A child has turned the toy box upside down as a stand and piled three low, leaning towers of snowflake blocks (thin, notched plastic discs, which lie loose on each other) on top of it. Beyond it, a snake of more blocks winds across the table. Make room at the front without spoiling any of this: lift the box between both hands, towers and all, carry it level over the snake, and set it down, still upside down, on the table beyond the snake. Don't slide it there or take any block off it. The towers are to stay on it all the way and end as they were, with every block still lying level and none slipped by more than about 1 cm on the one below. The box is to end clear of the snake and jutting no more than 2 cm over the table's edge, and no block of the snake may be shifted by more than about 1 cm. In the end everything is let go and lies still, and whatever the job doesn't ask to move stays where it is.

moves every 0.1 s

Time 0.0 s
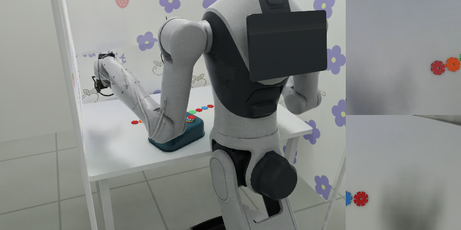C529 R568644635457559568583498555121e631639529 L434644568486562578598500517121e497635471

R498501496500498500460 L502501497500500500460
R496503493500497500460 L505503494500501500460
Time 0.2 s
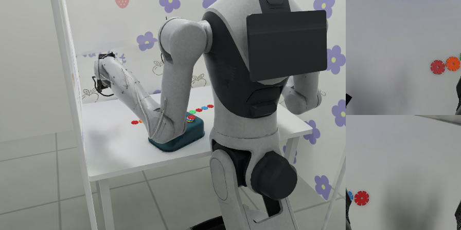C529 R568644634456559568583498556099e631639528 L434645568486562578599501517100e497635470

R490507483500493500460 L511507485501502500460
R485510475500489500460 L515510478501502500460e512497470
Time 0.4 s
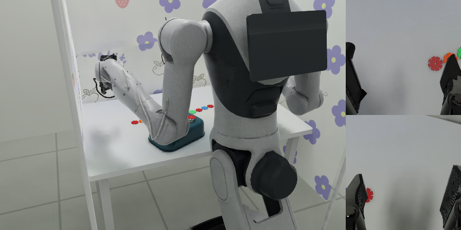C529 R565645631452558565579498561070e633639526 L437646565488560579599501515071e499635467

R483513470499487500460 L517513473500501499460e515495464
R483514469499487500460 L518514472500502500460
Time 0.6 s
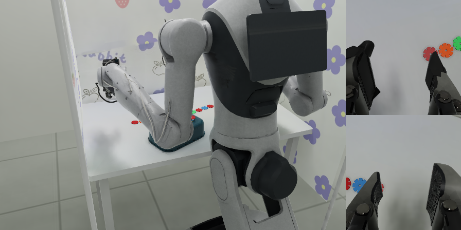C529 R563647626447558561575498566047e635638524 L439648561488560579599500515048e502634461

R485512472499488500460 L516511476500502500460
R484512472499488500467 L516512475500502499466
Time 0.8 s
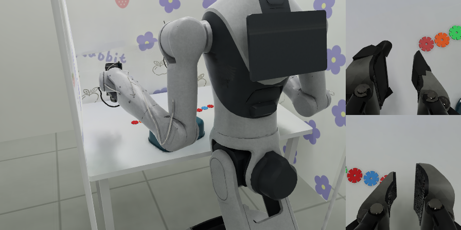C529 R559650619441559555567499574009e637637522 L444650555490560579599500512011e507632455

R483512470500487500483 L517511474501502500482e516488466
R484512472500488500500 L516512474500501500500e513485465
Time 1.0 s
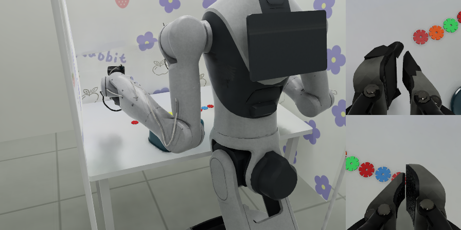C529 R555652613436558550560499580000e640636520 L447652551491559580599500511000e510630449

R485512472499488500500 L517514474499502500500
R484512470499487500500 L519513474500503500500
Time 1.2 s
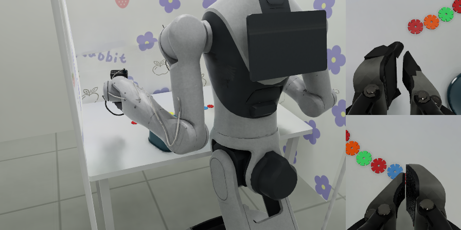C529 R552654608431558544553499585000e641636519 L451654546493558581600500509000e513627443

R485513472499488500500 L516512474e512481470
R485513472499489500500 L515512474500502499500e508477466
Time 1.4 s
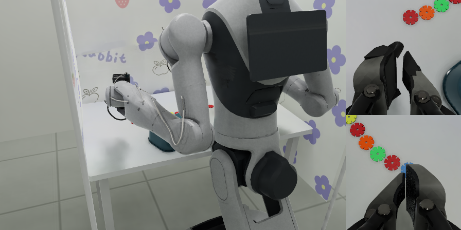C529 R549656602428558538546499589000e643635518 L454656541493558581600500508000e517624438

R483513469500487500500 L519514473499504500500
R485512471500488500500 L517513475
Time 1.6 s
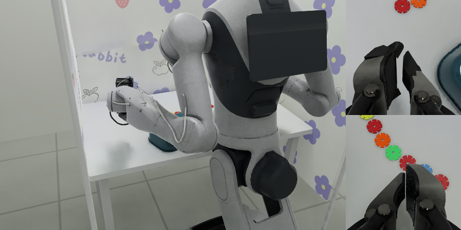C529 R545658596424557531538499593000e644634518 L457659536496558581600500505000e519619432

R486513472499488499500 L517512475500501499500e509474473
R484514470499487499500 L518512473501502499500e504469469
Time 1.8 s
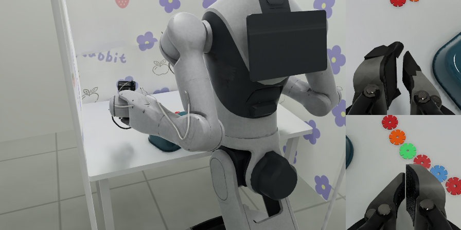C529 R543660592423558526532500595000e645634518 L459660533495556582600500506000e521616429

R484512473500488500500 L519514473499503500500
R487510477500490500500 L516513477499502499500
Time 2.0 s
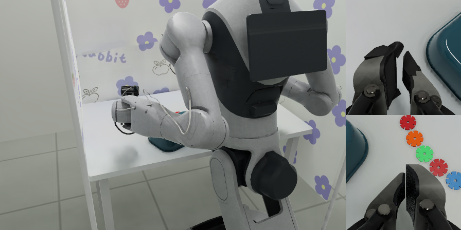C529 R539663585420558518522500598000e646634519 L464663527498557582600500503000e523610423

R489509480500491500500 L514510482499502499500e498476481
R490507483500493500500 L511509483e490474478
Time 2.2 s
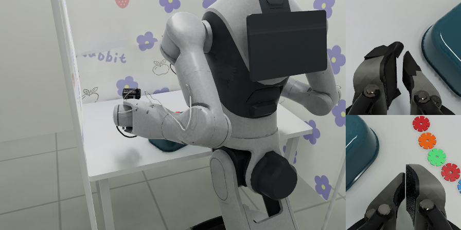C529 R537664582419558514517500599000e646634520 L465664525498556583600500503000e523607421

R492506487500494500500 L512509485
R494505489500495500500 L509507488500502499500
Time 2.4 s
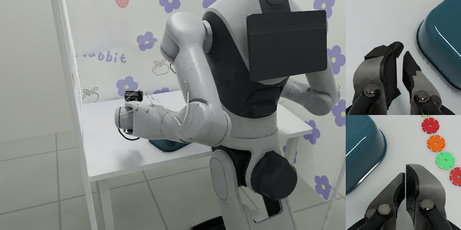C529 R535665579419557511513500599000e646634520 L467665522499557582600500501000e522603418

R496504492500496499500 L506505492e491486489
R496503493500497500500 L504505493e488485488
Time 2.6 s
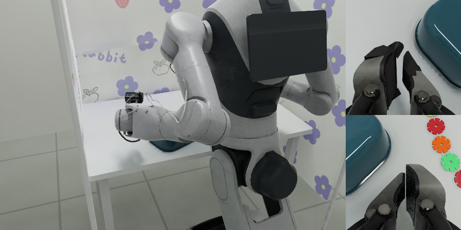C529 R534666577419558508510500600000e646634521 L468666520500556583600500501000e520600416

R496503494500497500500 L507505493
R497504494 L506504494
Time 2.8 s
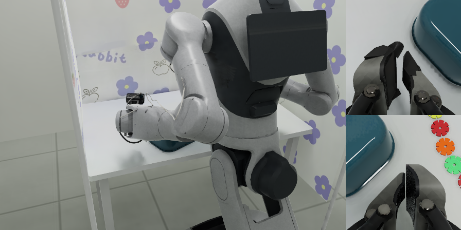C529 R534666576418558507508500600000e645634521 L469666519500556583600500500000e519598415

R497503494500497500500 L505504494
R497503493500497500500 L504504494e493489493
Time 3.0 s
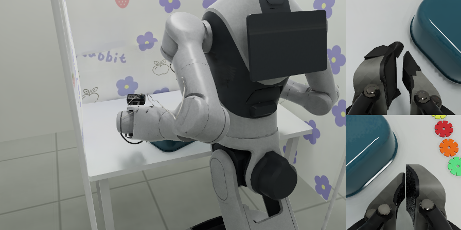C529 R533667575418557505506500600000e645634521 L470667518500556583600500500000e519597414

R498502496 L503503495e490489493
R499501498 L504502496
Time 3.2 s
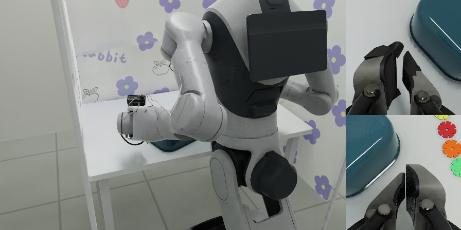C529 R533667574418557504506500600000e645634521 L470667518500556583600500500000e518595413

L502501499
hold
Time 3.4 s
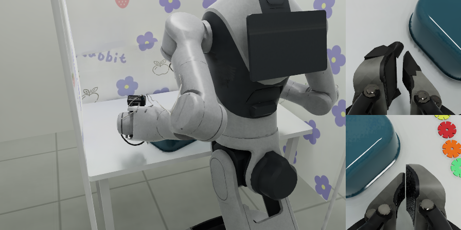C529 R533667574418558504506500600000e645634521 L471667517500557582600500500000e518595413

hold
R500506498 L502506499
R500511496 L503511499
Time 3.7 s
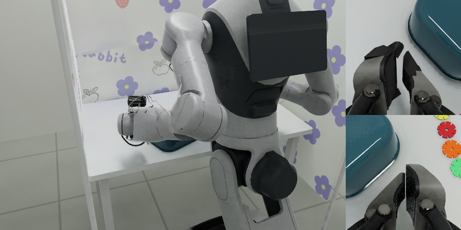C529 R532668574418557505505500600000e645634521 L471669517500557582600499500000e517595413

R500519492 L505519500500501500500
R499525489 L508524501
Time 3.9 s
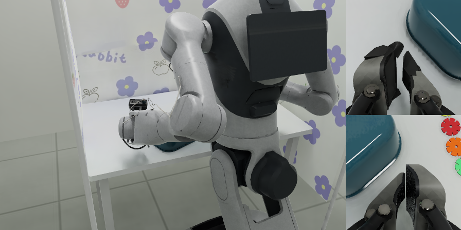C529 R532670573418557505505499600000e646634521 L472671517501556583600500499000e517596413

R497529486 L511528503
R495529485 L513528505
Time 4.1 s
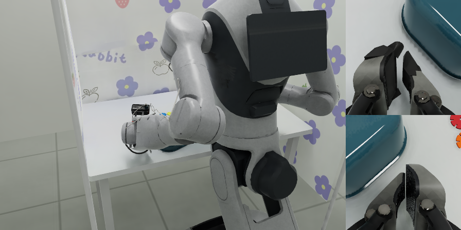C529 R532676571418557505505499600000e646634519 L474677517501557582600500499000e517598414

R491523485 L514522508
R489518485 L515517510
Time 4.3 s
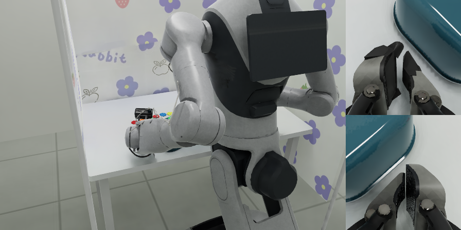C529 R531681568419558505505499600000e645634518 L476682519501557582600500499000e517601416

R488509487 L513509511
R490505489 L511505509
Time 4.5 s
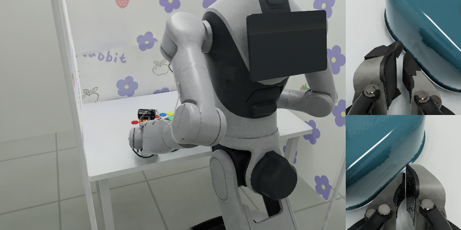C529 R528684565419558504505500600000e643635517 L480684521501557582600500499000e518602417

R490500492 L509502508
R491499492 L509500508
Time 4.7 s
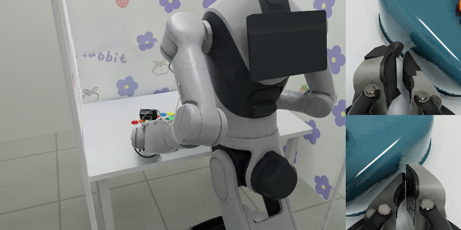C529 R526684564419558504505500600000e642635517 L481685522501557582600500499000e519603417

R492496494 L507496508
R493493493 L507493507
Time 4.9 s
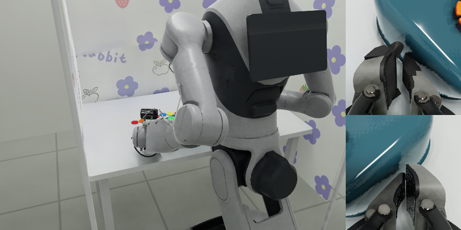C529 R526684564419559506506499600000e642635516 L481685523500558582600501500000e520603418

R494488493 L507487506
R494483492 L507483505
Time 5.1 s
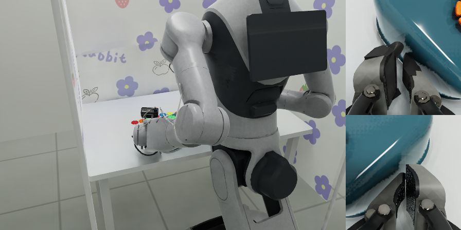C529 R526682564420560506507498600000e641635516 L481683523499558581600501500000e520602417

R493478493498499502500 L505479506
R492476494498499502500 L504477507
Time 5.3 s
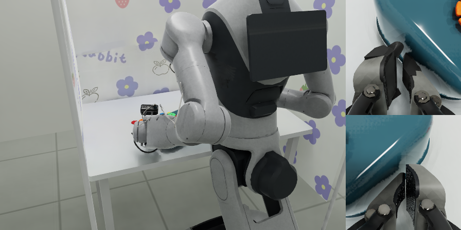C529 R526679565420560506507499600000e641635516 L481679523499558581600501500000e521601416

R490477496499499503500 L502477510
R489479498499498503500 L501479511
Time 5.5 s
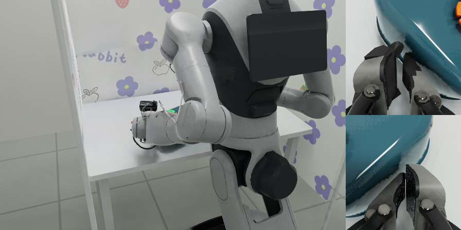C529 R525676565420560507507498600000e640636516 L480676524499558581600501501000e521600416

R490485496498498503500 L503486509
R492490494499499503500 L505492507
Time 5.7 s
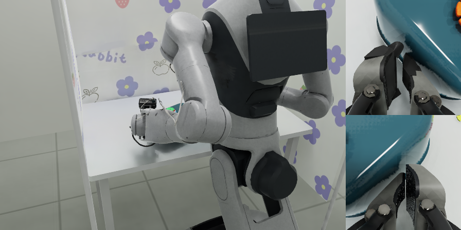C529 R524674566420559507507498600000e640636516 L480675525499558581600501501000e521600416

R494495492499499502500 L506495505
R495496492498498502500 L506495505
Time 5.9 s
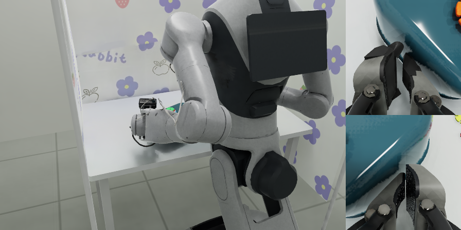C529 R524674566420559507507498600000e639636516 L480675525499558581600501501000e521600416

R494496491498498502500 L506495505
R495496491498498502500 L506495505
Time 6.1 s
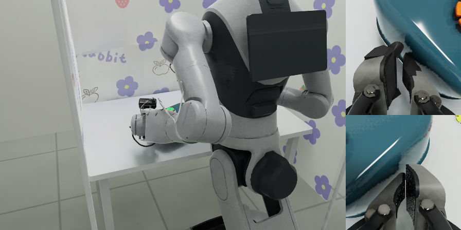C529 R524674566420559507507499600000e639636516 L480675525499558581600501501000e521600416

R495496491 L506495505
R495496491 L506495505
R495496492 L506495505
R495496492 L506495505
R495496492 L506495505
R495496492 L506495505
R495496492 L506495505
R493493493 L506493509502502499500
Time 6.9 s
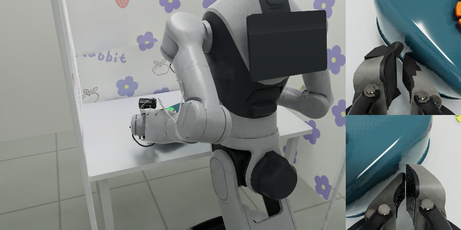C529 R524674566420560506507499600000e639636517 L480675525499558581600501501000e521600416

R492491494 L506490512502502499500
R489489499499500503500 L504488520502503499500
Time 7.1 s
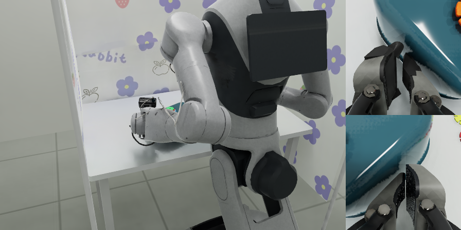C529 R524673567420560507508498600000e638636517 L479674526499559581600501500000e520601417

R487488503499501503500 L503487525503504498500
R486491509498501502500 L500488533504505498500
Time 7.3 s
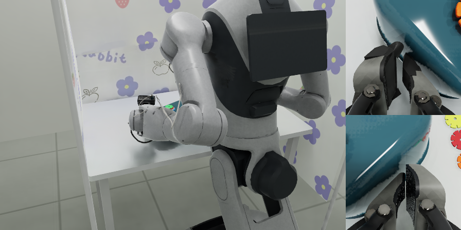C529 R523672570420560509509498600000e637637517 L478674528500559580600501500000e519603418

R485493513498501503500 L498490538503506499500
R484494517498501503500 L497492541503506499500
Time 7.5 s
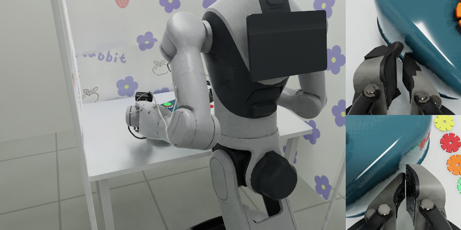C529 R521672575421560511512498599000e634638520 L475673536502559580600501497000e514610422

R484494519499502503500 L498493543503506498500
R485493513499501503500 L501494535503506498500
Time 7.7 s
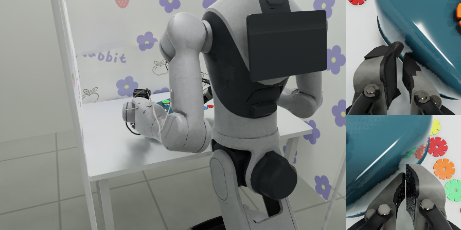C529 R520672581421560513515498599000e631639523 L472672542503559580600501495000e509615426

R485494513498501503500 L501493536504506498500
R484495517498501503500 L501495538503506498500
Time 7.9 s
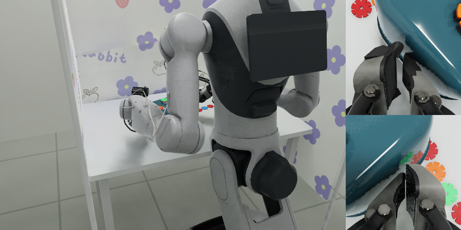C529 R519672584421560514516498599000e629639524 L471673546505559581600501493000e507618429

R484494517499501503500 L501494539503506498500
R484493517499502503500 L500494539503507498500
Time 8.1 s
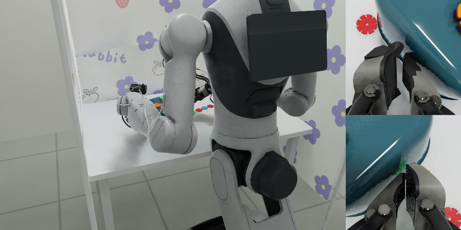C529 R517672591422560517519498598000e626640528 L468672555507559581599501490000e501622436

R483494518498502503500 L499494540502507498500
R483494517498501503500 L500494538502506498500
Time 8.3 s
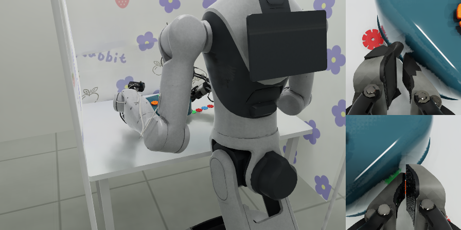C529 R515672596422560518522498598000e623640531 L465672561510559580599501487000e496625442

R483494518499501503500 L501494538503506498500
R483494518499502503500 L500495539502507498500
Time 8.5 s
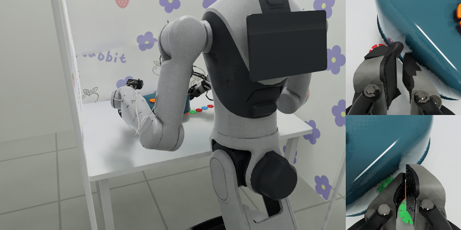C529 R514672600422560520523498597000e621640533 L463672566511559580599501486000e493627446

R483493517499502503500 L501495538502507498500
R482493518499501503500 L500494538502506499500
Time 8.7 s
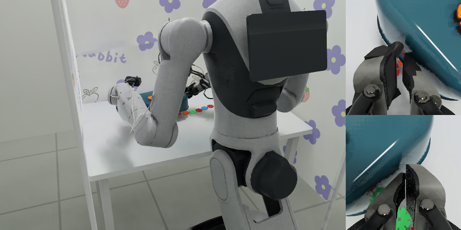C529 R512672606423560522527499596000e617640537 L460672574514559580598501482000e487629454

R482494520499502503500 L501496538502506498500e476502532
R482493518499502503500 L501495537502506498500e475499531
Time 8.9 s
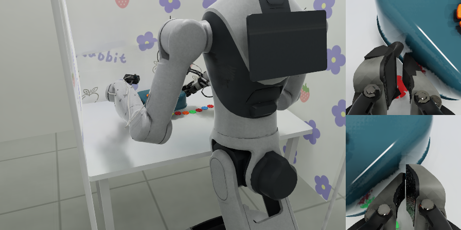C529 R511672611424560524529499596000e614639540 L458672581516559579598501480000e483629460

R482493517500501503500 L501496537502507499500
R481493520500501503500 L501496539502507498500
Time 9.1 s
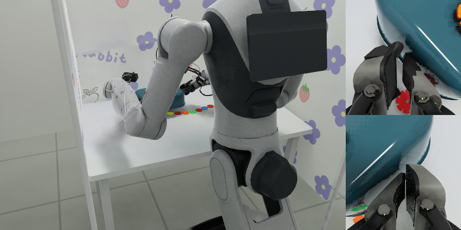C529 R509672616424560526531499595000e612639543 L456672587518559579597501477000e479629467

R482494517499501502500 L502495536502506498500
R482495517499502502500 L501496536502506498500
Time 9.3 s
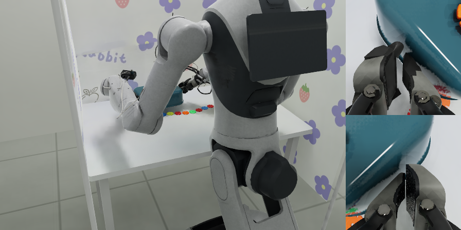C529 R507672621425560528534499594000e609638546 L453672593520559578597500475000e475628474

R482497520500502503500 L502499538502506498500e481490536
R484496512 L505498529502505499500e483490524
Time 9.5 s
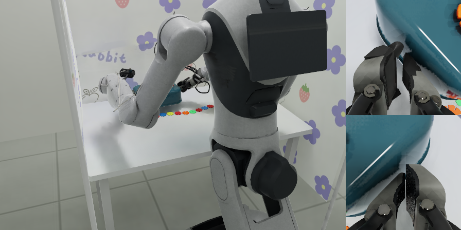C529 R506673627425559530536499593000e607636549 L451672600522558578596500473000e472626480

R485498508499500502500 L506501524501505499500
R484502510499501502500 L505505526501505498500
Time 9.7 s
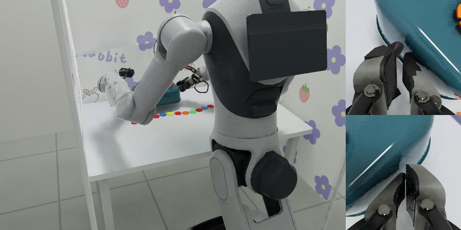C529 R505674628425560530537499593000e606636551 L450673602523558578596501471000e470625483

R484507511 L505509527502505498500
R486510508500500502500 L507512524502505498500
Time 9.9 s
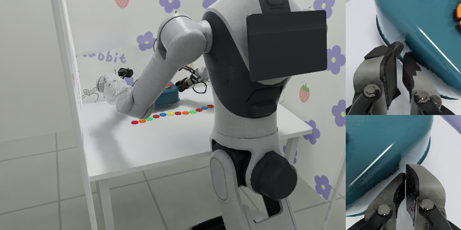C529 R504676633426559532539499592000e603634554 L448676608525558578595501469000e468623490

R488513502 L510515517501504498500e493490521
R488514498 L510515512501503499500e494491516
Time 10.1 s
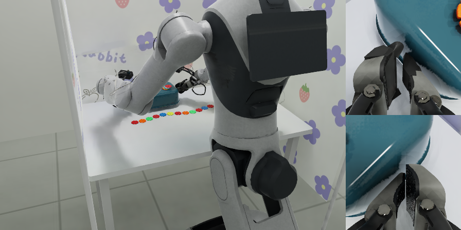C529 R504680635426559533540499592000e602633555 L448680610526557578595500468000e467621494

R489513494 L510515506500503499500
R490510493 L509513504
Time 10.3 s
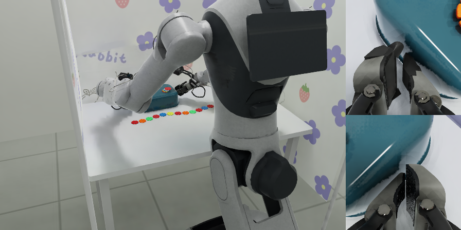C529 R503682635426559533539499592000e602633556 L447682610526558577595501468000e466620495

R492508493 L510509504
R495503494 L508505503
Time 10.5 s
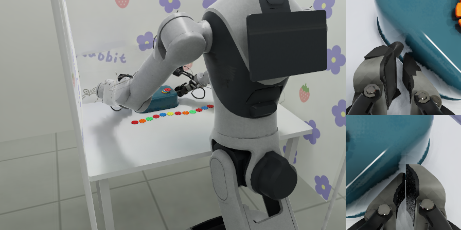C529 R503684635426558533539499592000e602633556 L447684611526557578595500468000e466619497

R498502495 L507503501
R501502496 L505503500e494495501
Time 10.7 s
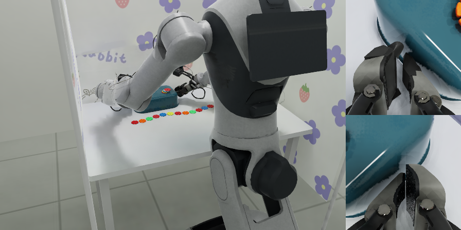C529 R503684635425558532539499592000e602633557 L447684611527557578595500468000e466619497

R503503497 L503504499e493494501
R504503498 L500505497
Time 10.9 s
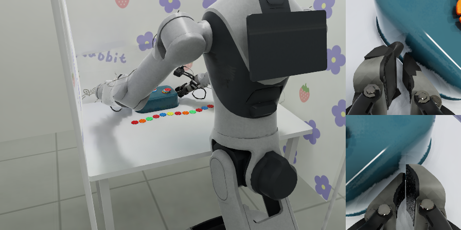C529 R504685635425558531538499593000e602633557 L447685611528556578594499467000e464617498

R504503499 L498504497
R502501500 L499502498
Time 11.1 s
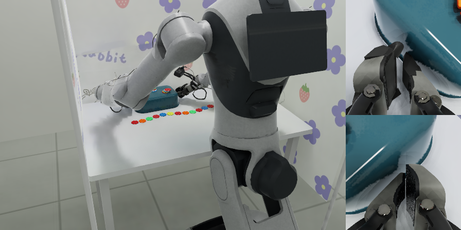C529 R504685635425558531537499593000e603633557 L447686610529557577594499466000e464617498

hold
hold
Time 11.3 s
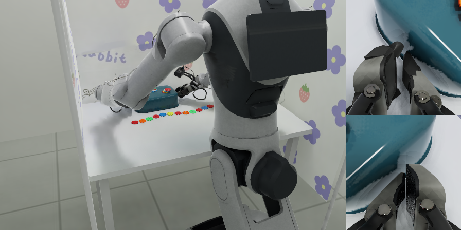C529 R504685635425558531537499593000e603633557 L447686610528557577594499466000e464617498

hold
R506498502 L494498498
R512496505 L488496495
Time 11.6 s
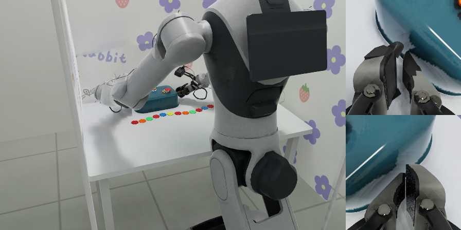C529 R504685635424558530537500593000e603633557 L447686610529557577594499466000e464617498

R520488508500501500517 L481487491500500501517
R524481507500501500517 L479480489500500501517
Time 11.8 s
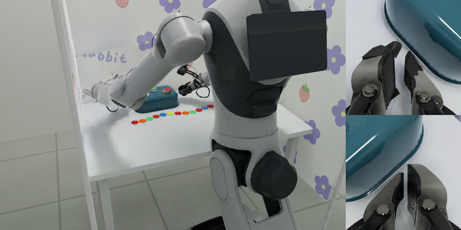C529 R509682636424558530537500593009e606634556 L442683607529557577594499465009e462616496

R523470506500501501540 L480468489501499500540
R521464504500501500540 L484462489501499500540
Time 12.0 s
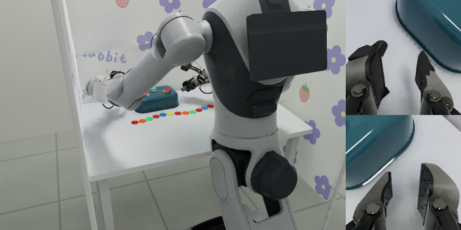C529 R514676637425558530538501593035e609635555 L439676605528557577594499466035e459615492

R516457503501501500540 L488457490501500500540e481488475
R513454502501500501540 L490455491501500500540e480484477
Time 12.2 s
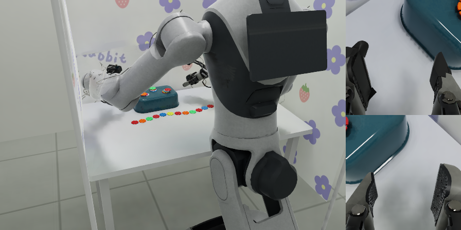C529 R516667637425559530538501593064e611635554 L436667603528556578594498467064e456613487

R510458501501500501540 L494461492500501501540
R509463501501501501540 L497465494500501501540
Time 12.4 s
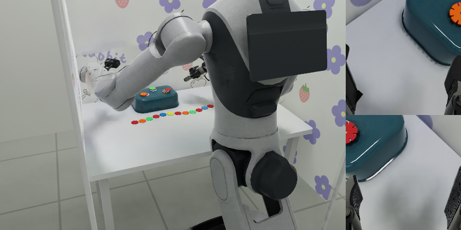C529 R518659637425558531538500593094e611635554 L436660602529557577594499466094e453610484

R505474500501500501533 L498475496500500501534
R503482501500500500519 L498481498500500501520
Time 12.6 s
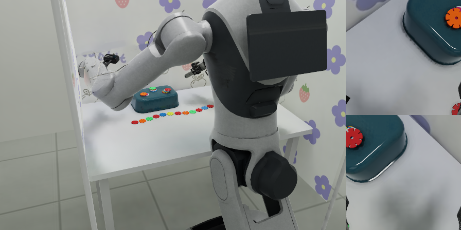C529 R519655637424558530538500593116e611635554 L435655601528557577594499466116e452609482

R502491501500500500507 L500492499500500500508e494493496
R500494502 L499496500e495494498
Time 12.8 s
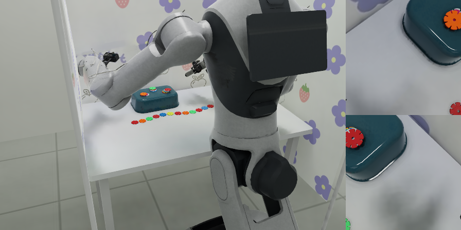C529 R519653637424558531538500593119e611635555 L435654601528557577594499466120e451608481

hold
hold
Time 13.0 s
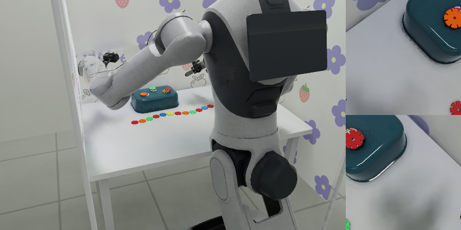C529 R519653637424558531538500593119e611635555 L435654601528557577594499466120e451607481

hold
hold
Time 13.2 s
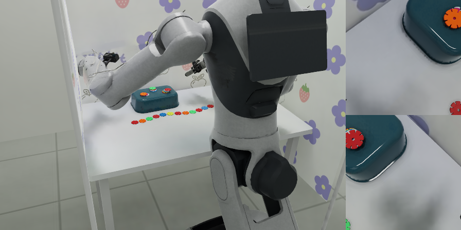C529 R519653637424557531538500593119e611635555 L435654601528557577594499466120e451607481

hold
hold
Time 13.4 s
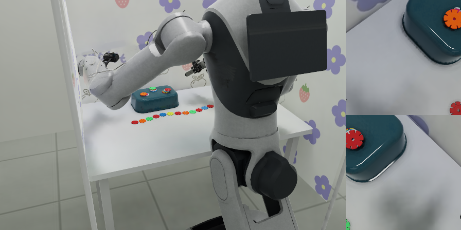C529 R519653637424557531538500593119e611635555 L435654601528557577594499466120e451607481

hold
hold
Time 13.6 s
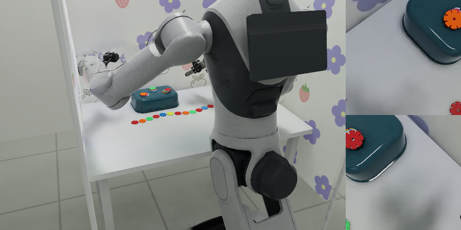C529 R519653637424557531538500593119e611635555 L435654601528557577594499466120e451607481

hold
hold
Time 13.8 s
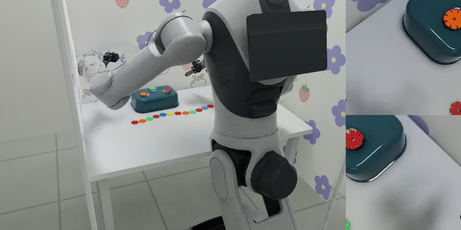C529 R519653637424557531538500593119e611635555 L435654601528557577594499466120e451607481

hold
hold
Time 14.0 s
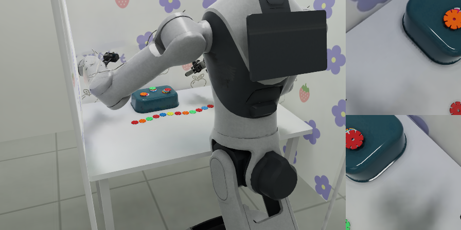C529 R519653637424557531538500593119e611635555 L435654601528557577594499466120e451607481

done
